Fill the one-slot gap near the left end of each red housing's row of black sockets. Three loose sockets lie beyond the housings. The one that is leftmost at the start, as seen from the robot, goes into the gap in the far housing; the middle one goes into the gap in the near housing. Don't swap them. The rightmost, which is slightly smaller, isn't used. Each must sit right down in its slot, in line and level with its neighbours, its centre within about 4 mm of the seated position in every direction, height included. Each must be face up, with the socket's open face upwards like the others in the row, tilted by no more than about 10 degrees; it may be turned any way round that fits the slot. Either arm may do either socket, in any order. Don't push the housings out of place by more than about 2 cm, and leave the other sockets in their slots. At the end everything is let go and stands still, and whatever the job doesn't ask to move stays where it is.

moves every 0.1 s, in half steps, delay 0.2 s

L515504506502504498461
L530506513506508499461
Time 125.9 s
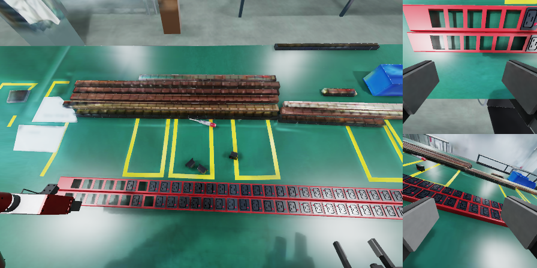C563 R602641233500536593596473511078e601609100 L387640256500600502600500498078e384619211

L559512523510516498478
L584516533515522496495
L594518534517526496500
L598520537517526494500
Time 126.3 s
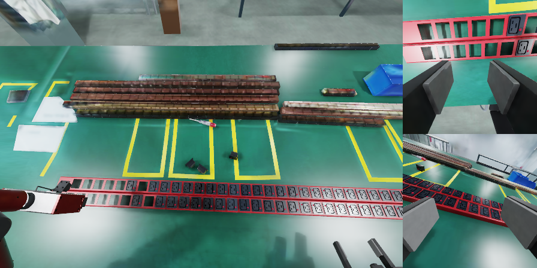C563 R602641233500536593596473511078e601609100 L396641260502600509599499489041e387620210

L598522537517526494500
L598520535517526496500
L598520535517526496500e533506493
L600520537517526494500e533504495
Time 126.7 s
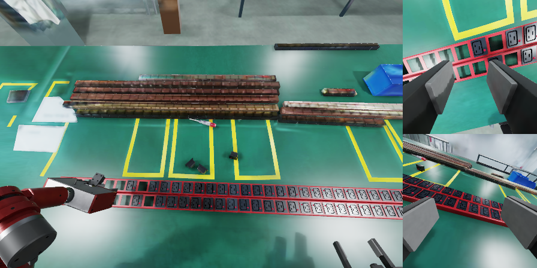C563 R602641233500536593596473511078e601609100 L418646269509597522595499469039e393622209

L598520535517526494500
L596520534517526496500
L596520534517526496500
L598520537517526496500
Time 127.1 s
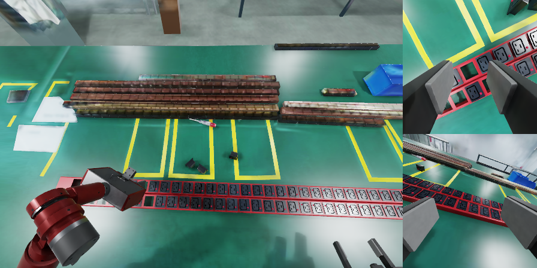C563 R602641233500536593596473511078e601609100 L439650278518593533587501451039e398623208

L596520536517526496500
L598518537517526494500
L592518536517524496500
L590516535517524496500
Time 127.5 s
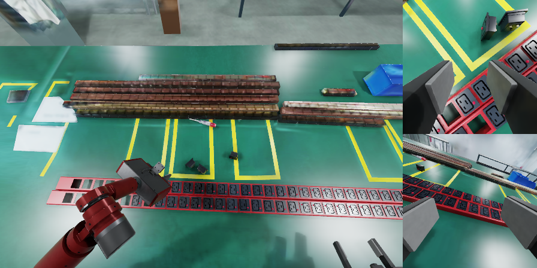C563 R602641233500536593596473511078e601609100 L461654286528587540575506435039e403621210

L567510524510518498500
L540508514506510499500
L519502509
hold
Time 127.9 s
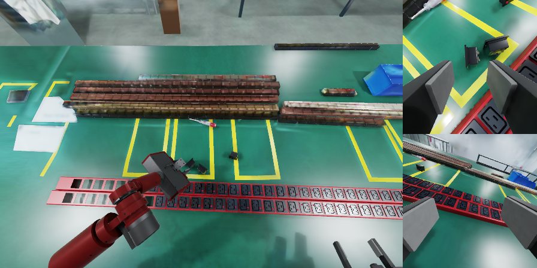C563 R602641233500536593596473511078e601609100 L477658293537582544565511425039e408618212

hold
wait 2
L504508503500492500500
L507518507500486500500
L511532510500486500500
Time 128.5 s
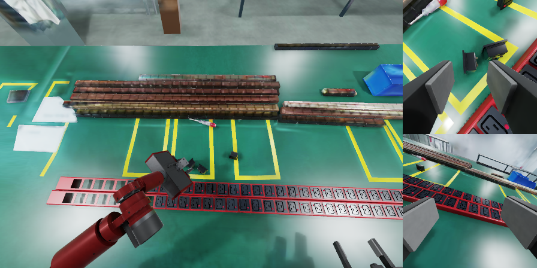C563 R602641233500536593596473511078e601609100 L479658294537581545565512425039e409617213

L512544514500486500500
L511544510498492500500
L507538507
L503522507
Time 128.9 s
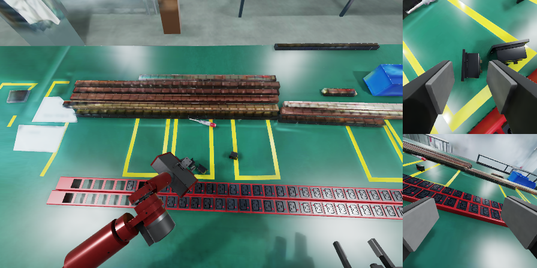C563 R602641233500536593596473511078e601609100 L481665296532581549572512432039e414617211

L502512502
L500506502
hold
hold
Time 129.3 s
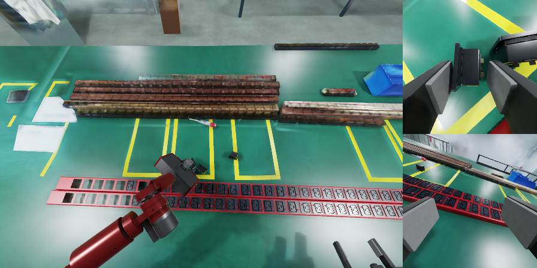C563 R602641233500536593596473511078e601609100 L482670297532581548572512432039e415616212

hold
L500500500500500500495
L500500500500500500495
L500500500500500500491
L500500500500500500491
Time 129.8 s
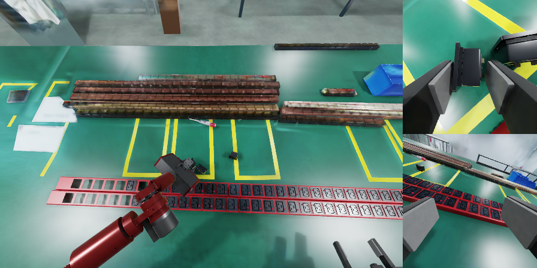C563 R602641233500536593596473511078e601609100 L482670297532581548572512432036e415616212

L500500500500500500491
L500500500500500500491
L500500500500500500491
L500500500500500500495
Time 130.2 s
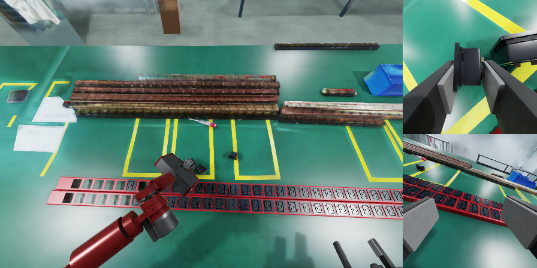C563 R602641233500536593596473511078e601609100 L482670297532581548572512432027e415616212

L500500500500500500495
L500500500500500500495
L500500500500500500506
hold
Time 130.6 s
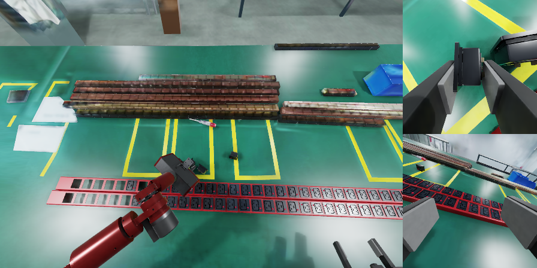C563 R602641233500536593596473511078e601609100 L482670297532581548572512432027e415616212

hold
L500496500
L500490500
L498472498500504500500
L495458493502510500500
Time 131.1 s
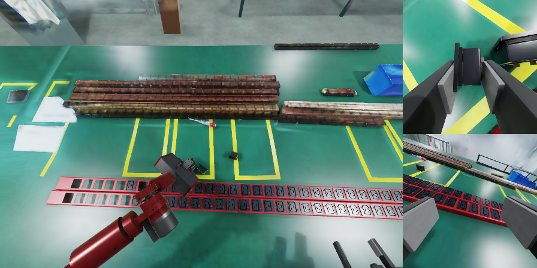C563 R602641233500536593596473511078e601609100 L482669297532582548573512432027e414616212

L481448481502520500500
L466446469500528500500
L446466454500538500500
L430486439502544500500
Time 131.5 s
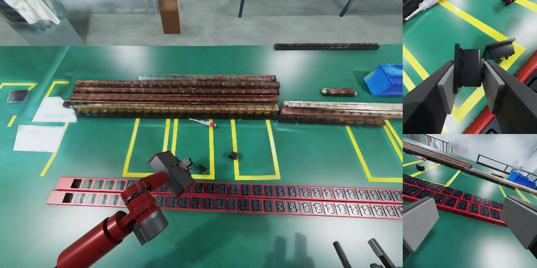C563 R602641233500536593596473511078e601609100 L479660294537582544564512424027e408617212

L419500431500546500500
L414504427500548500500
L412502426500548500500
L410504428500546502500
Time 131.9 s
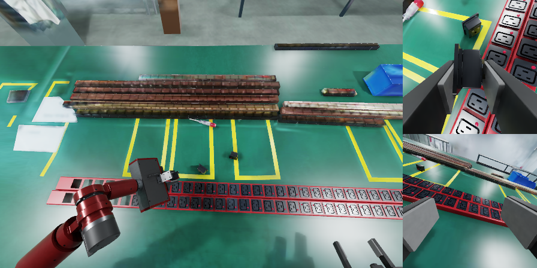C563 R602641233500536593596473511078e601609100 L465656279551581528533512406027e388621210

L413504431502546502500
L413504429502548502500
L413504429500548502500
L414504427500548502500
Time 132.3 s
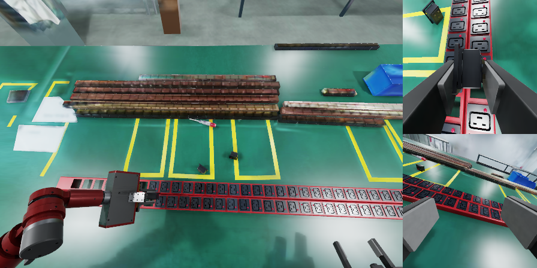C563 R602641233500536593596473511078e601609100 L448656263558581507496512401027e367619207

L419508431500544502500
L424512438500540502500
L446532456500530500500
L464552470500520500500
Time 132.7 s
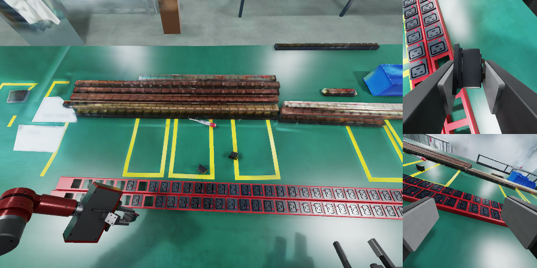C563 R602641233500536593596473511078e601609100 L430657247557581486460512409027e353613203

L477552478500512502500
L488544486498506502500
L495528493
L498514498
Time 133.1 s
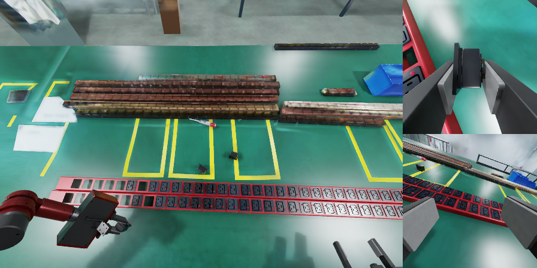C563 R602641233500536593596473511078e601609100 L423666241554582478447512416027e350613199

L500506498500500500514
L500502498500500500512
hold
hold
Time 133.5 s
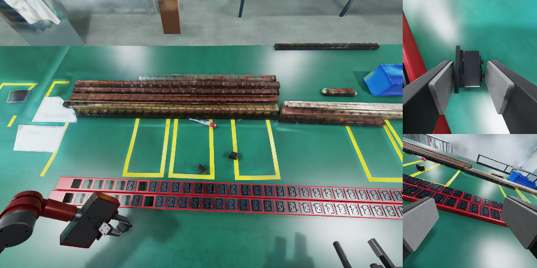C563 R602641233500536593596473511078e601609100 L422669240553581477447512416038e350614199

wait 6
L500492500
L500484500
L503470505499494506517
L507458509498486512517
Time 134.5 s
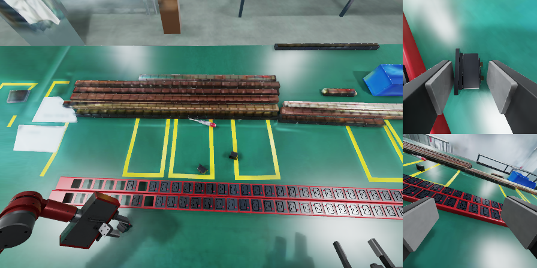C563 R602641233500536593596473511078e601609100 L423669240554581477447511416039e350614199

L508466511495476521505
L508474511492468529500
L511484510491466531500
L509496507489464533500
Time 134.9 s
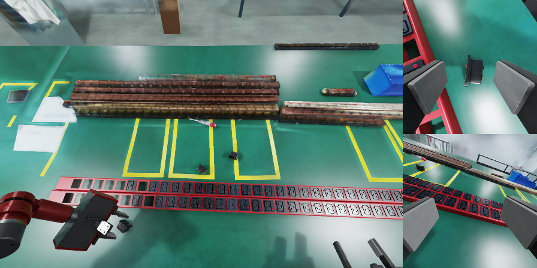C563 R602641233500536593596473511078e601609100 L423662242545587481460501408057e351612203

L509498505489464533500
L507498507491464533500
L509498507491464531500
L509498505489464533500
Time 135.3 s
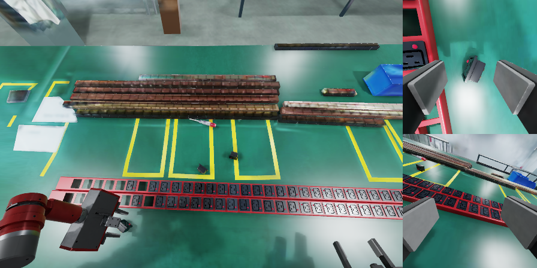C563 R602641233500536593596473511078e601609100 L424661243528595484486487402057e358612209

L509498505489464533500
L511496506491466531500
L509498505491464533500
L509498505489464533500
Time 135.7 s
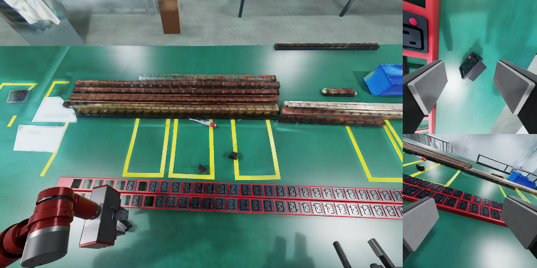C563 R602641233500536593596473511078e601609100 L425661244505598480523480405057e372611217

L509498505489464533500e579498516
L509498505489462533500e581498512
L514498502489464531500
L510496503489464533500
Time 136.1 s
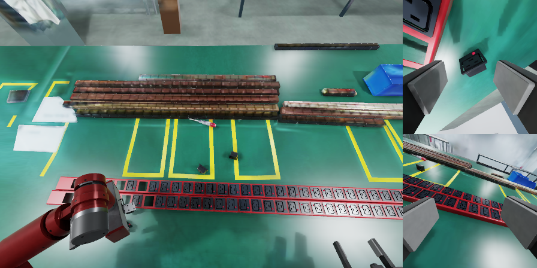C563 R602641233500536593596473511078e601609100 L425661245487595472551482416057e385610222

L509496505489464533500
L509496505489466531500
L508496503493474523500
L506496503496484514500
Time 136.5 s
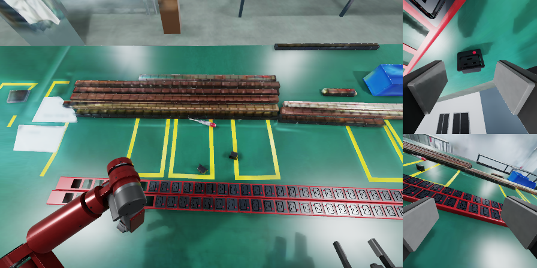C563 R602641233500536593596473511078e601609100 L426661245473586457578494438057e401604226

L504498501499494506500
hold
hold
hold
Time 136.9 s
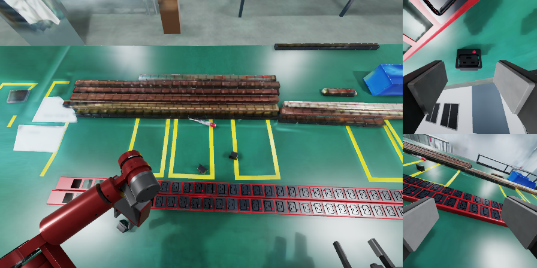C563 R602641233500536593596473511078e601609100 L427661246470582452585500447057e407599228

hold
L496514497
L493526495500498500500
L489538490
L488546488
L491532491
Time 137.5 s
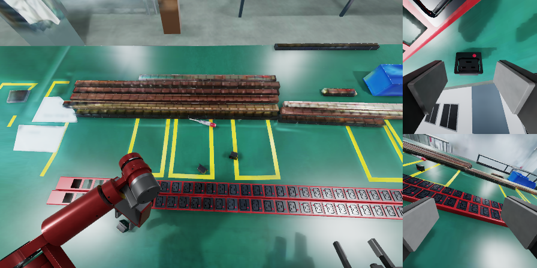C563 R602641233500536593596473511078e601609100 L427664245470582452585500447057e407600227

L495516495
L498506498
hold
hold
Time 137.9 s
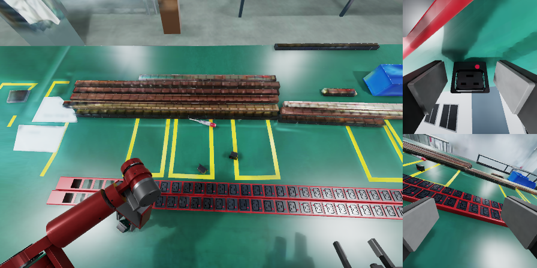C563 R602641233500536593596473511078e601609100 L425670244470582451585500448057e406603226

hold
L498500500498500502495
L498500500498500502495
L502500500500500500491
L500500500500500500491
L498500500500500500491
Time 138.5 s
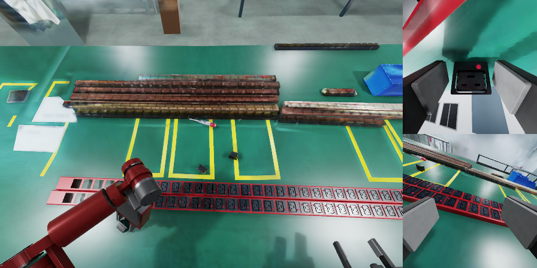C563 R602641233500536593596473511078e601609100 L425670244470582451585500448050e406603226

L500500500500498500491
L500500500500498500491
L500500500500500500495
L500500500500500500495
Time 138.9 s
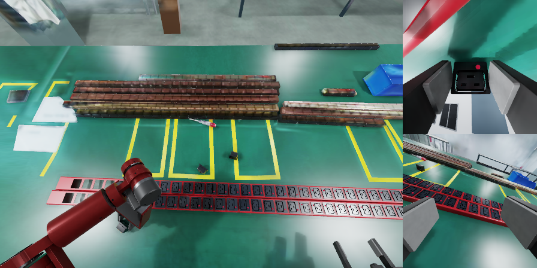C563 R602641233500536593596473511078e601609100 L425670244470582451585500448042e406603226

L500500500500500500495
L500500500500500500506
hold
hold
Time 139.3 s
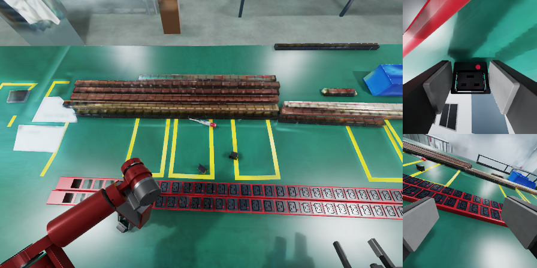C563 R602641233500536593596473511078e601609100 L425670244470582451585500448041e406603226

L500494500
L500488500
L501472504501502496500
L503456508503504494500
L505446519506508489500
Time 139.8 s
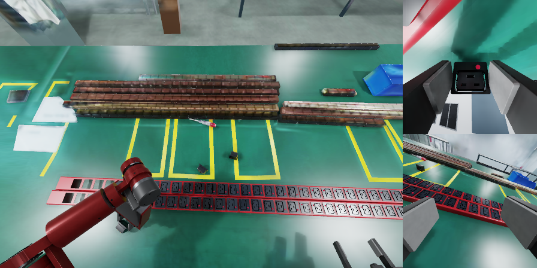C563 R602641233500536593596473511078e601609100 L425668243470582451585499447041e405602226

L508440527507512481500
L509458534510516471500
L509478536513520466500
L507492537515524466500
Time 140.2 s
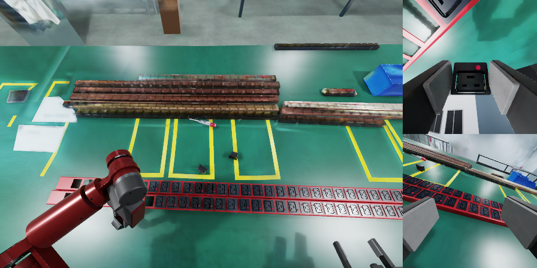C563 R602641233500536593596473511078e601609100 L427657248477587457580492441041e401601227

L509500538515524464500e463514491
L509500536514524462500e463516489
L511500534514524462500
L509500536513524464500
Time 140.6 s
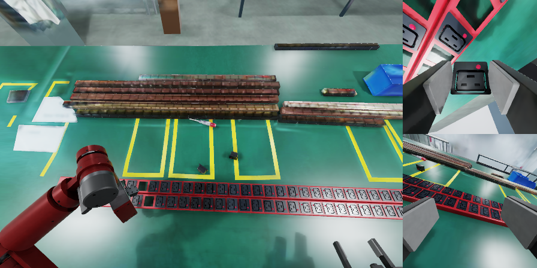C563 R602641233500536593596473511078e601609100 L430655256496595469563478425041e392603227

L507502535513524464500
L507500535514524462500
L509500536514524462500
L509500538514522462500
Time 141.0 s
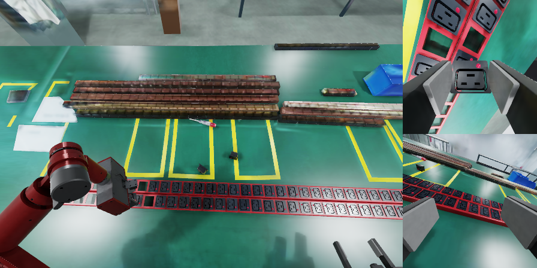C563 R602641233500536593596473511078e601609100 L433655264520595478539472412041e384605225

L509500536513524464500
L507504531513522466500
L507508531513520466500
L503512521508516475500
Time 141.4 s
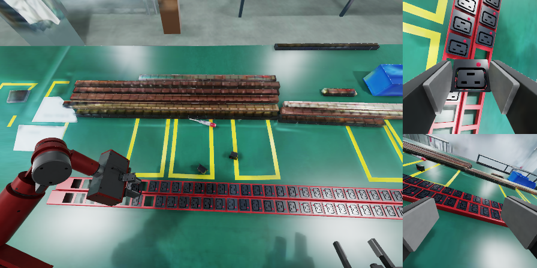C563 R602641233500536593596473511078e601609100 L436655272544588482512474404041e379605224

L501510510504508484500
L501504504503504492500
hold
hold
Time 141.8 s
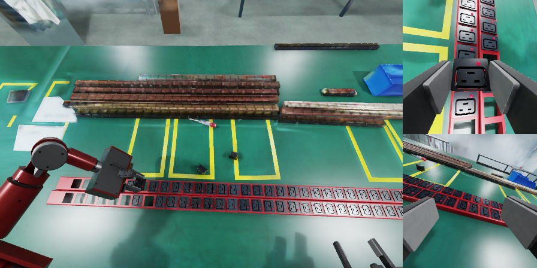C563 R602641233500536593596473511078e601609100 L436657276557580482498480402041e378604224

hold
L500510502500498500500
L499518504498498502500
L500516502
L502510502
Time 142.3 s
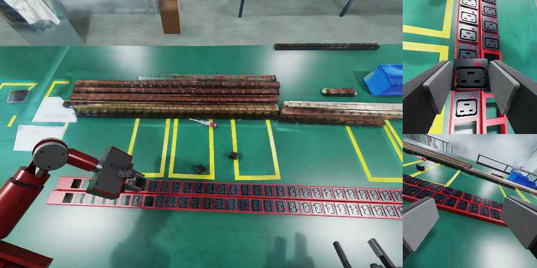C563 R602641233500536593596473511078e601609100 L436658276557580482499479402041e379604224

L504508503
L505504505
L505502505
L505504505
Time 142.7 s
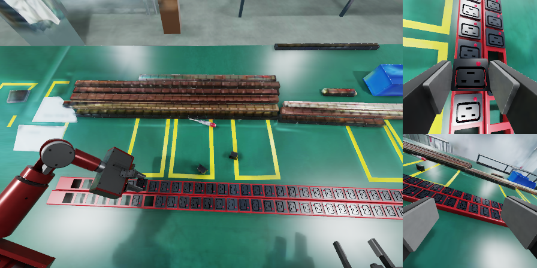C563 R602641233500536593596473511078e601609100 L436661277556581482499478402041e380604224

L502506500505500495500
L498506498510500489500
L493512493514500484500
L491512493519500481500
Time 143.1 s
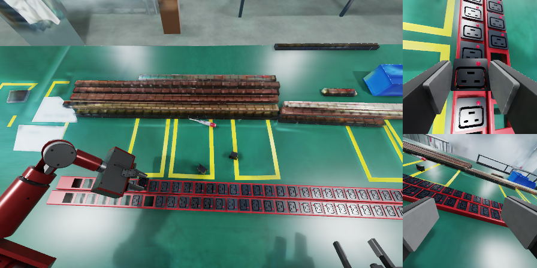C563 R602641233500536593596473511078e601609100 L437662277559579484498481402042e379605223

L491512491517498482500
L493510491514498484500
L495508493510500489500
L495508495507500493500
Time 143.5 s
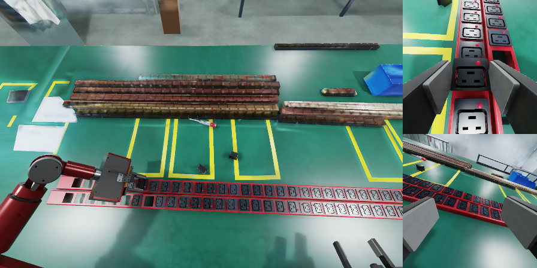C563 R602641233500536593596473511078e601609100 L436663276569572494497495400042e374613215

L496504497
hold
hold
hold
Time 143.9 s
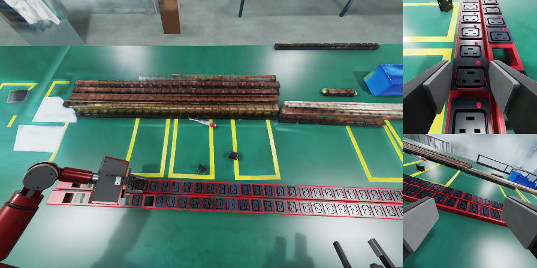C563 R602641233500536593596473511078e601609100 L436664276573569498497500400042e372616211

L500500500498500500514
L500500500498500500508
hold
hold
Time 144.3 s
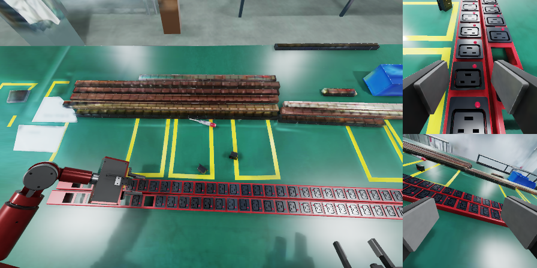C563 R602641233500536593596473511078e601609100 L435664275573569497497499400051e372616211

hold
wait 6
L500492500
L500486500
L510476503502492500510
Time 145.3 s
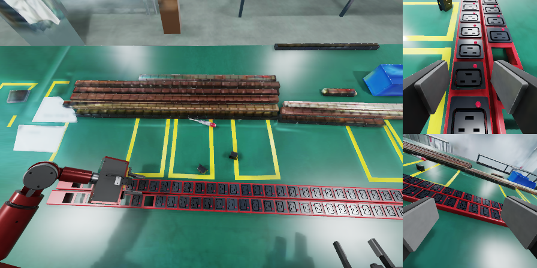C563 R602641233500536593596473511078e601609100 L435664275573569497497499400050e372616211

L519468507500486502510
L549480511497474504500
L576488519499462504500
L596494520499458504500
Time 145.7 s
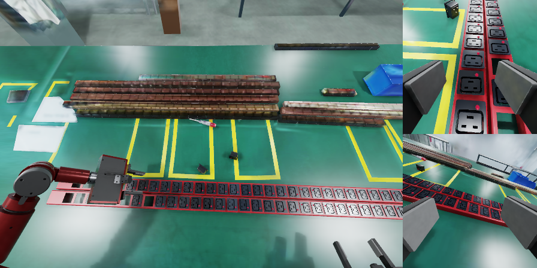C563 R602641233500536593596473511078e601609100 L439659277572570504507499400060e374618209

L606500522497458504500
L610498520498460502500
L612498521498460502500
L614498519498458502500
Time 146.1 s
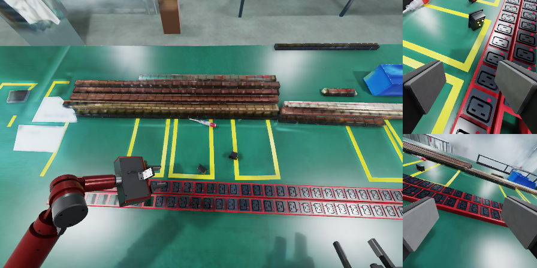C563 R602641233500536593596473511078e601609100 L458658284563573527540499408060e389624205

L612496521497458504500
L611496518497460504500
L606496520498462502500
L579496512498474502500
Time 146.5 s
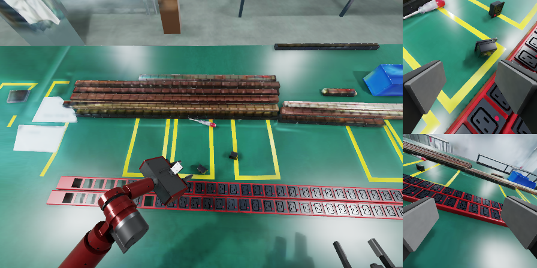C563 R602641233500536593596473511078e601609100 L480658290548575545569500427060e413624202

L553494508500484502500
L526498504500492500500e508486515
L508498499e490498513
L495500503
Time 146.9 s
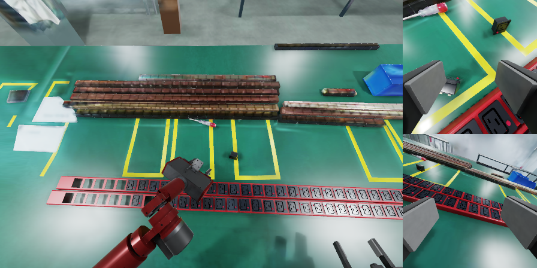C563 R602641233500536593596473511078e601609100 L495658292538577552581500442060e428617202

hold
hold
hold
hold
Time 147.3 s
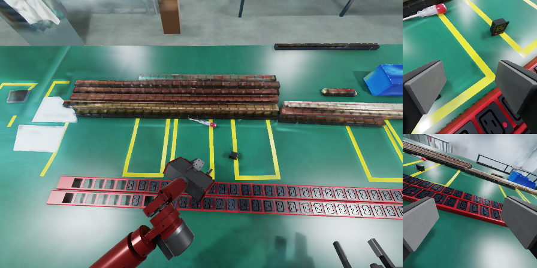C563 R602641233500536593596473511078e601609100 L495658292538577552581500442060e426617204

L494494501500508502500
L488490502498514502500
L469490507498526502500
L450492511497540504500e426494552
L435496517497544506500e414482562
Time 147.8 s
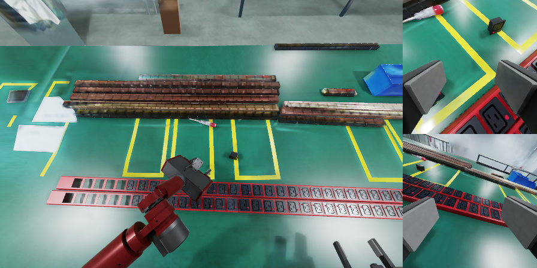C563 R602641233500536593596473511078e601609100 L493657292542578547575500434060e423616207

L422498523499544508500
L430500520499542506500
L437502519499538506500
L456504514497526506500
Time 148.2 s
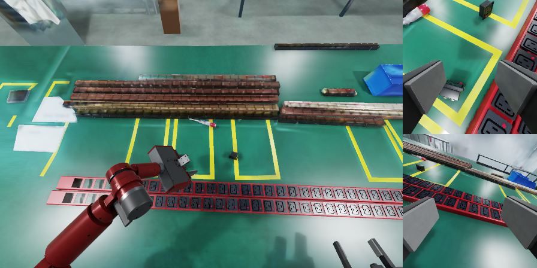C563 R602641233500536593596473511078e601609100 L481656294553580528547500412060e408612217

L474504510499514504500
L491502505
hold
hold
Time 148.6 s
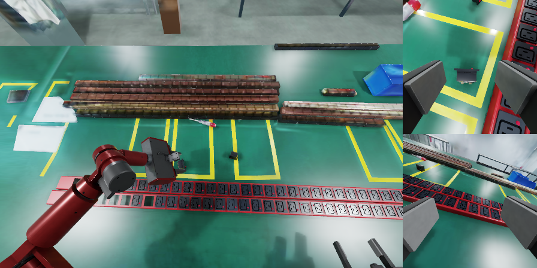C563 R602641233500536593596473511078e601609100 L473658296554582518531500405060e403606224

hold
L504510503498498498500
L506520503
L511534506500496500500
L515546508500492500500
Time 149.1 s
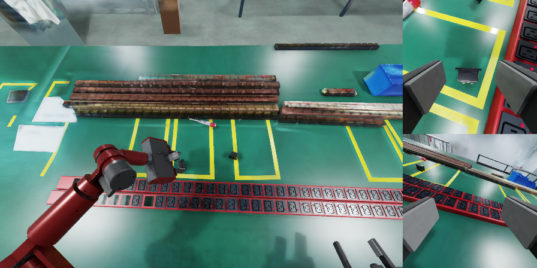C563 R602641233500536593596473511078e601609100 L473659297555582518532500405060e403605224

L514542504
L512536504
L508520503
L504508501
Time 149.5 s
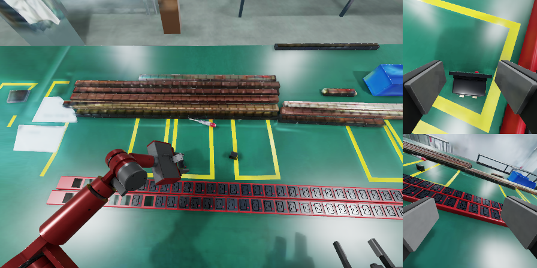C563 R602641233500536593596473511078e601609100 L475668298554582520535500406060e406605224

L502504500
hold
hold
hold
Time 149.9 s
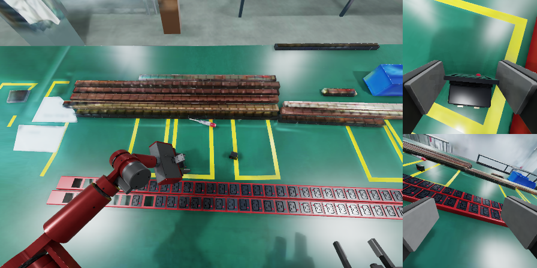C563 R602641233500536593596473511078e601609100 L476670299554582520535500406060e408603224

L500500500500498500495
L500500500500498500495
L500502498498500500491
L500500500500500500491
L500498502500500500491
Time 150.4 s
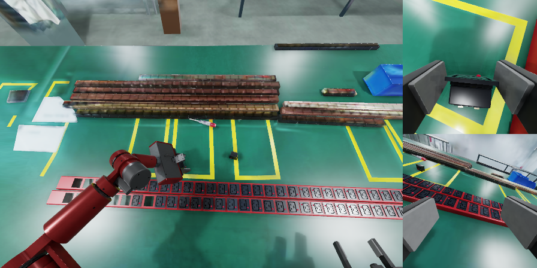C563 R602641233500536593596473511078e601609100 L476670299554582520536499407054e408604224

L500502498498500500491
L500498502500498500491
L500500500500500500491
L500502498500500500495
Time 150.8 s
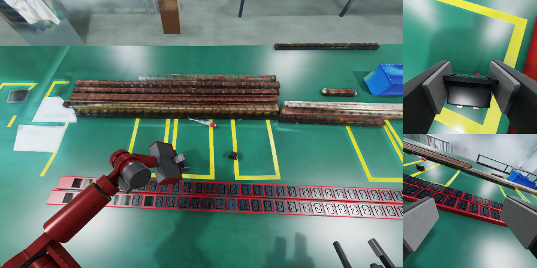C563 R602641233500536593596473511078e601609100 L476670299554582520535499406042e408603225

L500500500500500500495
L500500500500500500495
L500498502500500500506
hold
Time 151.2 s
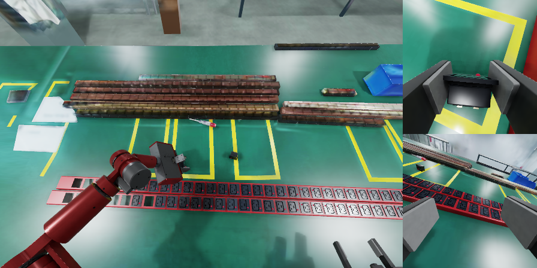C563 R602641233500536593596473511078e601609100 L476670299554582520536499407042e408603224

hold
hold
L500496500
L500492500
L499476496
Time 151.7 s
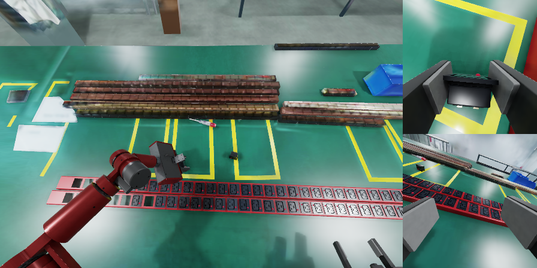C563 R602641233500536593596473511078e601609100 L476670299554582520536499407042e408603225

L495460493500504500500
L483452481500510500500
L472446470502514500500
L457466449502520500500
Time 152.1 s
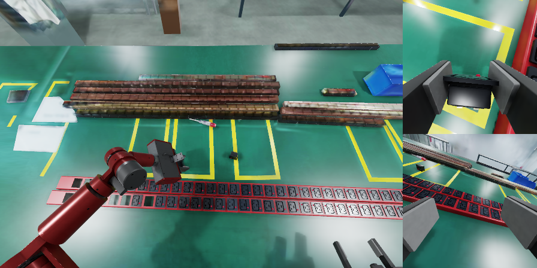C563 R602641233500536593596473511078e601609100 L475663297555582518533499406042e405605224

L443486433500522500500
L432500423500524500500
L431504421500526500500
L429504419500526500500
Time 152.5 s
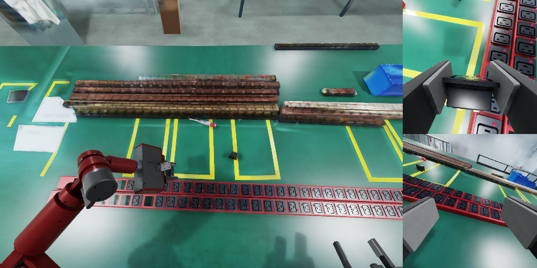C563 R602641233500536593596473511078e601609100 L466656285557582510518500402042e394612220

L429504419500524500500
L429506421500524502500
L431504421500526502500
L431504419500526500500
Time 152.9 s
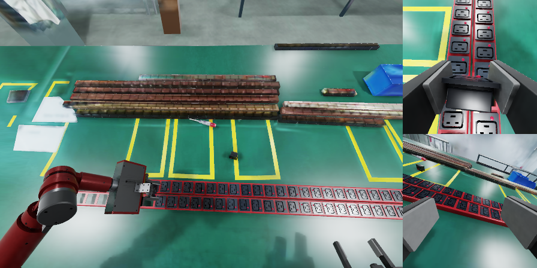C563 R602641233500536593596473511078e601609100 L451656267558582498497500400042e380618212

L429504419500526500500e446514454
L434510426498522502500e454512455
L443516433498520500500
L457536451500516500500
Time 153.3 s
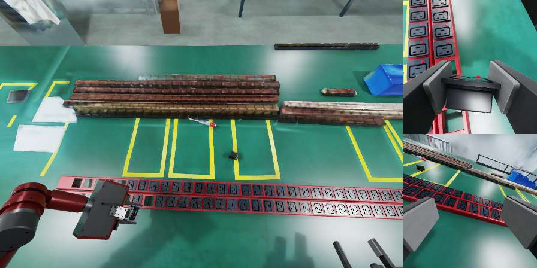C563 R602641233500536593596473511078e601609100 L437656249556582487477500403042e367621203

L470554467500510502500
L483550477
L490544486500502500500
L495528493
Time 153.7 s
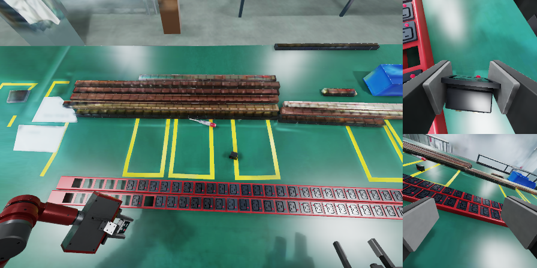C563 R602641233500536593596473511078e601609100 L429664240554582481467500406042e361623195

L498512498
L500504500498502500518
L500502500498502500518
L500500502500500500506
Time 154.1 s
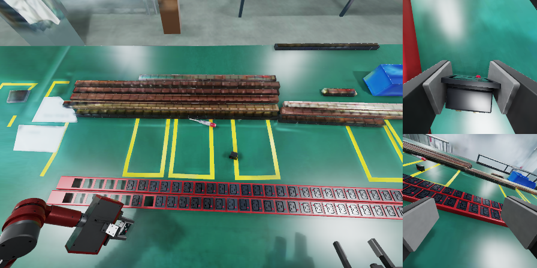C563 R602641233500536593596473511078e601609100 L428669238554582480466499406047e361624193

hold
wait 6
L500490500
L500480500
L502470500503500507500
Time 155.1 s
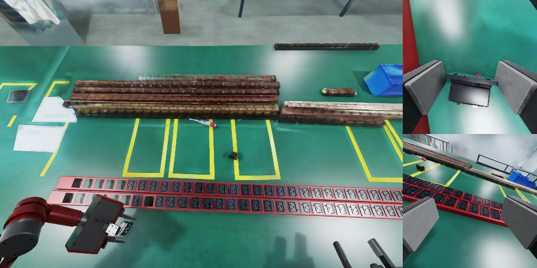C563 R602641233500536593596473511078e601609100 L428669238554582480466499406060e361624193

L500462500506500513500
L502474500513504524500
L504488501517504537500
L508492497518504541500
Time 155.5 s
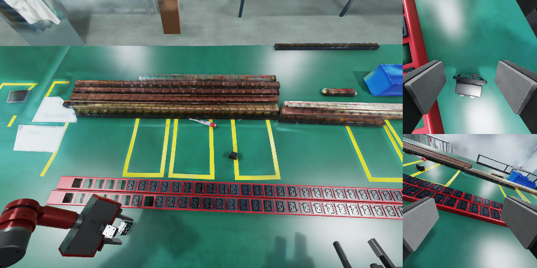C563 R602641233500536593596473511078e601609100 L427663238547587482466499406060e362623196

L508496497520506541500
L508496499520506541500
L510494498518506543500
L510494498518506543500
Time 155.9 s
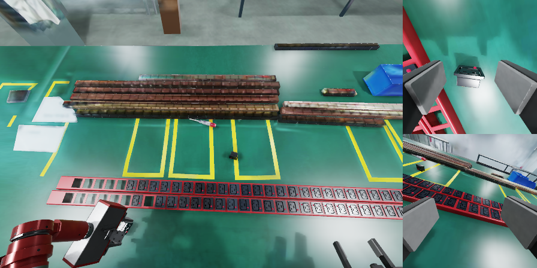C563 R602641233500536593596473511078e601609100 L427662238515599495464501407060e369622204

L512496500520506541500e592516505
L510496499520506541500e613536472
L518496490516506541500
L516498490516504541500
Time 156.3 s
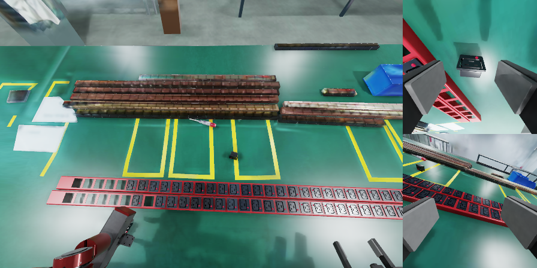C563 R602641233500536593596473511078e601609100 L427661238480598510460502408060e386623207

L516500490515504539500e607528419
L514502488508504525500
L510502489504502517500
L502500498503500508500
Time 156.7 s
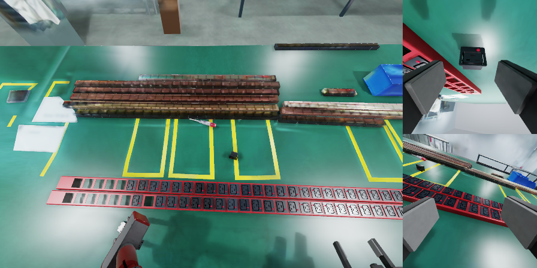C563 R602641233500536593596473511078e601609100 L429660238453585524457501410060e408630195

L503502496
hold
hold
hold
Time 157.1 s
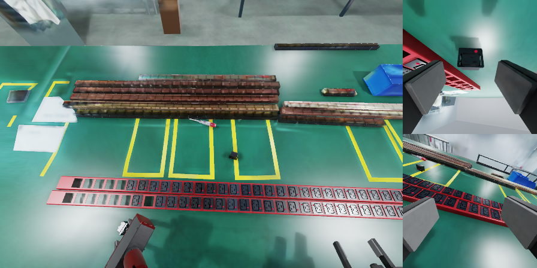C563 R602641233500536593596473511078e601609100 L430660237448582525456500410060e412631192

hold
L496514501500502500500
L493526503500504500500
L487538504500506500500
L485544506e489516462
L488532502500502502500e506514458
L497520495
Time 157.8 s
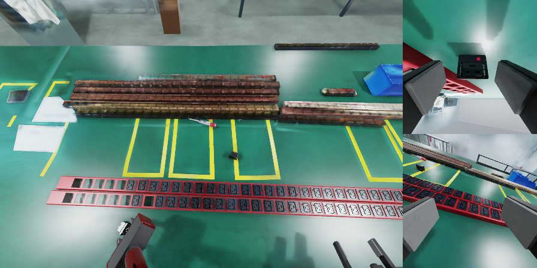C563 R602641233500536593596473511078e601609100 L429665238450582527454501411060e409632191

L498508498
hold
hold
hold
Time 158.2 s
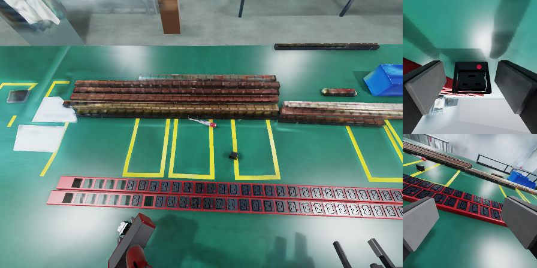C563 R602641233500536593596473511078e601609100 L427670238450582527453500412060e409634185

L498500500500500500495
L498500500500500500495
L500500500500500500491
L500500500500500500491
L500500500500500500491
L500500500500500500491
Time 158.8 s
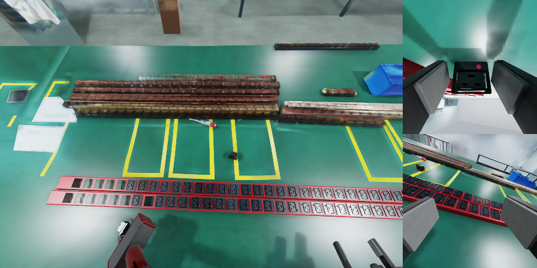C563 R602641233500536593596473511078e601609100 L427670238450582527453500412050e409634185

L500500500500500500491
L500500500500500500491
L500500500500500500491
L500500500500500500495
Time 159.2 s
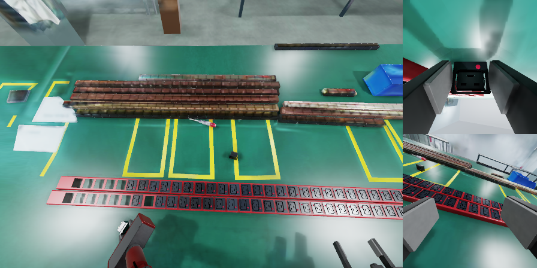C563 R602641233500536593596473511078e601609100 L427670238450582527453500412041e409634185

L500500500500500500495
L500500500500500500495
L500500500500500500506
hold
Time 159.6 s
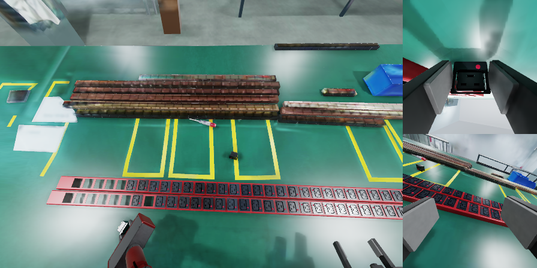C563 R602641233500536593596473511078e601609100 L427670238450582527453500412041e409634185

hold
L500494500
L500488500
L503470505498500498500
L505456507499500494500e534494491
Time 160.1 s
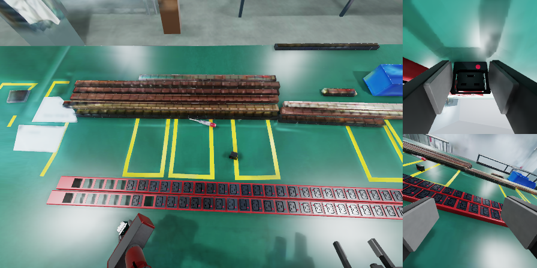C563 R602641233500536593596473511078e601609100 L427670238449582527453500412041e410633185

L512446516500498486500e542492490
L518442515497494479500
L521456525496492469500
L524474530496492461500
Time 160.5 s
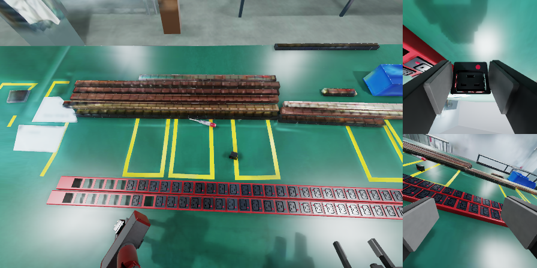C563 R602641233500536593596473511078e601609100 L428660240455586525454502411041e415632185

L522486530496492457500
L524496532495490453500e516490504
L522498530493490452500e513490506
L522498530493490452500
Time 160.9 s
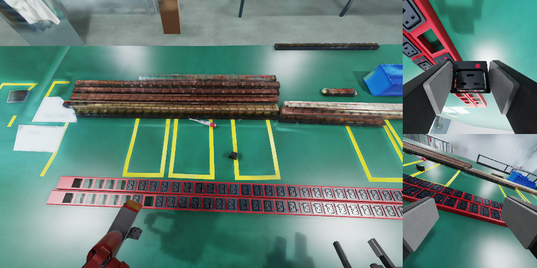C563 R602641233500536593596473511078e601609100 L433655246481596520461512408041e418629188

L522498531495488453500
L522496531495488453500
L520496529493490452500e488496514
L520496531493490452500e482498515
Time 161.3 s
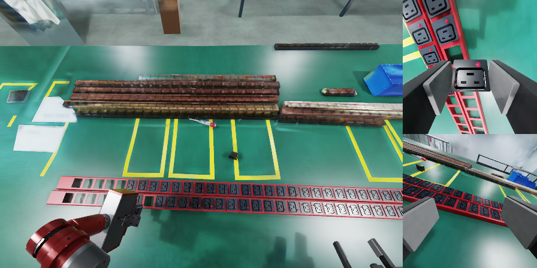C563 R602641233500536593596473511078e601609100 L438655253516598515474519405041e420627190

L512504530494488459500
L514508526496490459500
L510510516496494471500
L503512508496496485500
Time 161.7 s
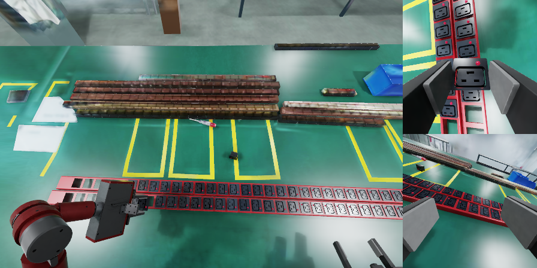C563 R602641233500536593596473511078e601609100 L443655259549586513489521403041e419627192

L501506504499498492500e484506498
Le486506498
hold
hold
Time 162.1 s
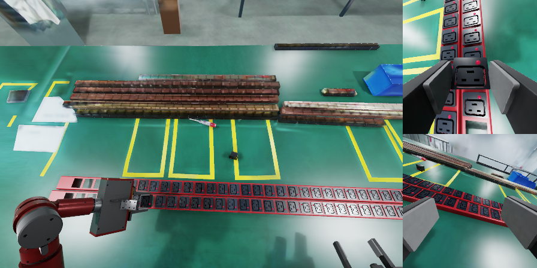C563 R602641233500536593596473511078e601609100 L445657261559580513494520402041e417627192

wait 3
L498508502
L498518502500498502500
L498518498
L501512496
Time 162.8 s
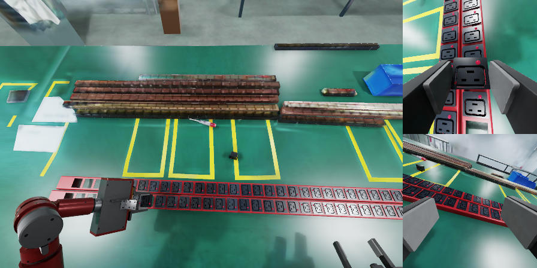C563 R602641233500536593596473511078e601609100 L444658261558580513494521402041e416627191

L503508496
L505506495
L505504495
L505504495e489506492
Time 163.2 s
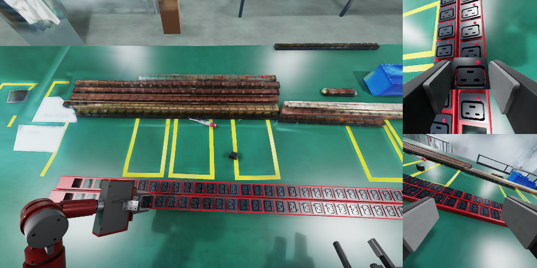C563 R602641233500536593596473511078e601609100 L444660261558581514495520402041e416628190

L500506498495500495500e483504504
L496510501489500490500
L493510507486500486500
L491510507480500483500
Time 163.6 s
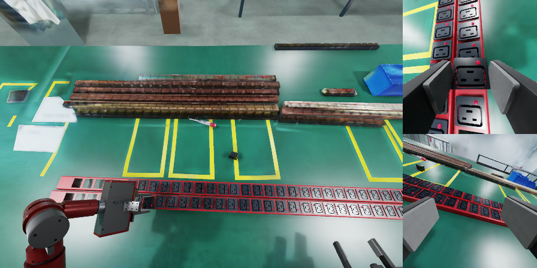C563 R602641233500536593596473511078e601609100 L445661260560579511495518402042e414629190

L491508509482500483500
L493506509484500486500
L493504507487498490500
L495502505493498493500
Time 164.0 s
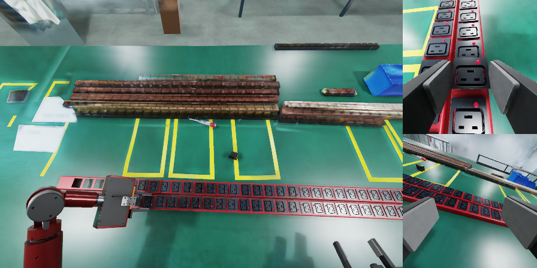C563 R602641233500536593596473511078e601609100 L444663261569573502496506400042e410627195

hold
hold
hold
hold
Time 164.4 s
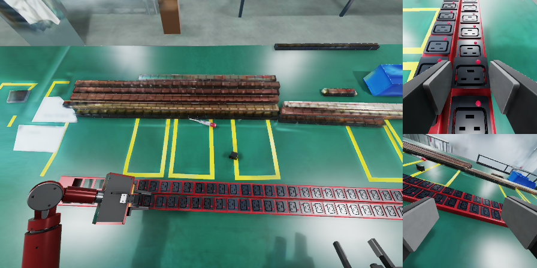C563 R602641233500536593596473511078e601609100 L444664261573568498497500400042e408626199

L500500500500500500514
L500500500500500500508
hold
hold
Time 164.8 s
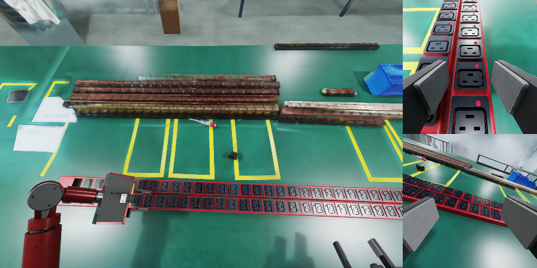C563 R602641233500536593596473511078e601609100 L444664261573569498497500400051e408626199

hold
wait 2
L500492500
L500484500
L496466501500500500528
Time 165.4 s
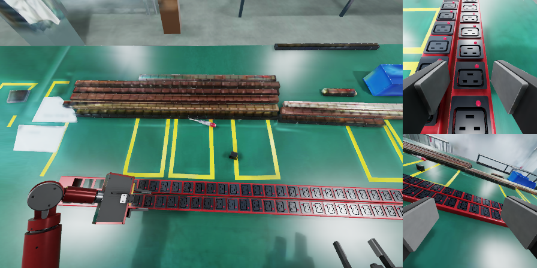C563 R602641233500536593596473511078e601609100 L444664261573569498497500400050e408626199

L492448501500500500528
L485434504500500500512
L479428503
L483446504
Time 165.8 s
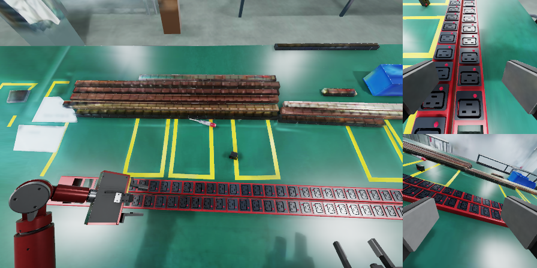C563 R602641233500536593596473511078e601609100 L442657261573569497496500400078e408624200

L491464505
L496482501
L500496502
hold
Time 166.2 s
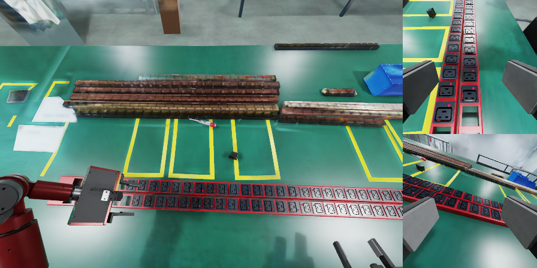C563 R602641233500536593596473511078e601609100 L439645261573569497496500400078e409621205

hold
hold
hold
hold
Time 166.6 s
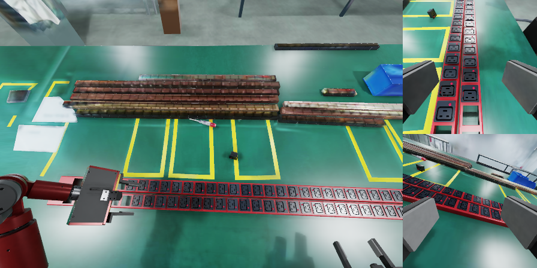C563 R602641233500536593596473511078e601609100 L439645262573569497496500400078e409621205

hold
hold
hold
hold
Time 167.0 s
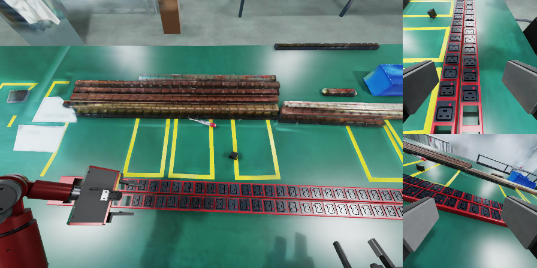C563 R602641233500536593596473511078e601609100 L439645262573569497496500400078e409621205

hold
hold
hold
hold
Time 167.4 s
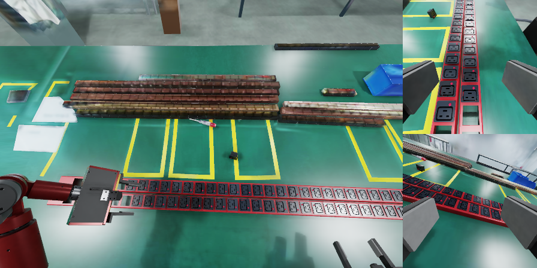C563 R602641233500536593596473511078e601609100 L439645262573569497496500400078e409621205

done
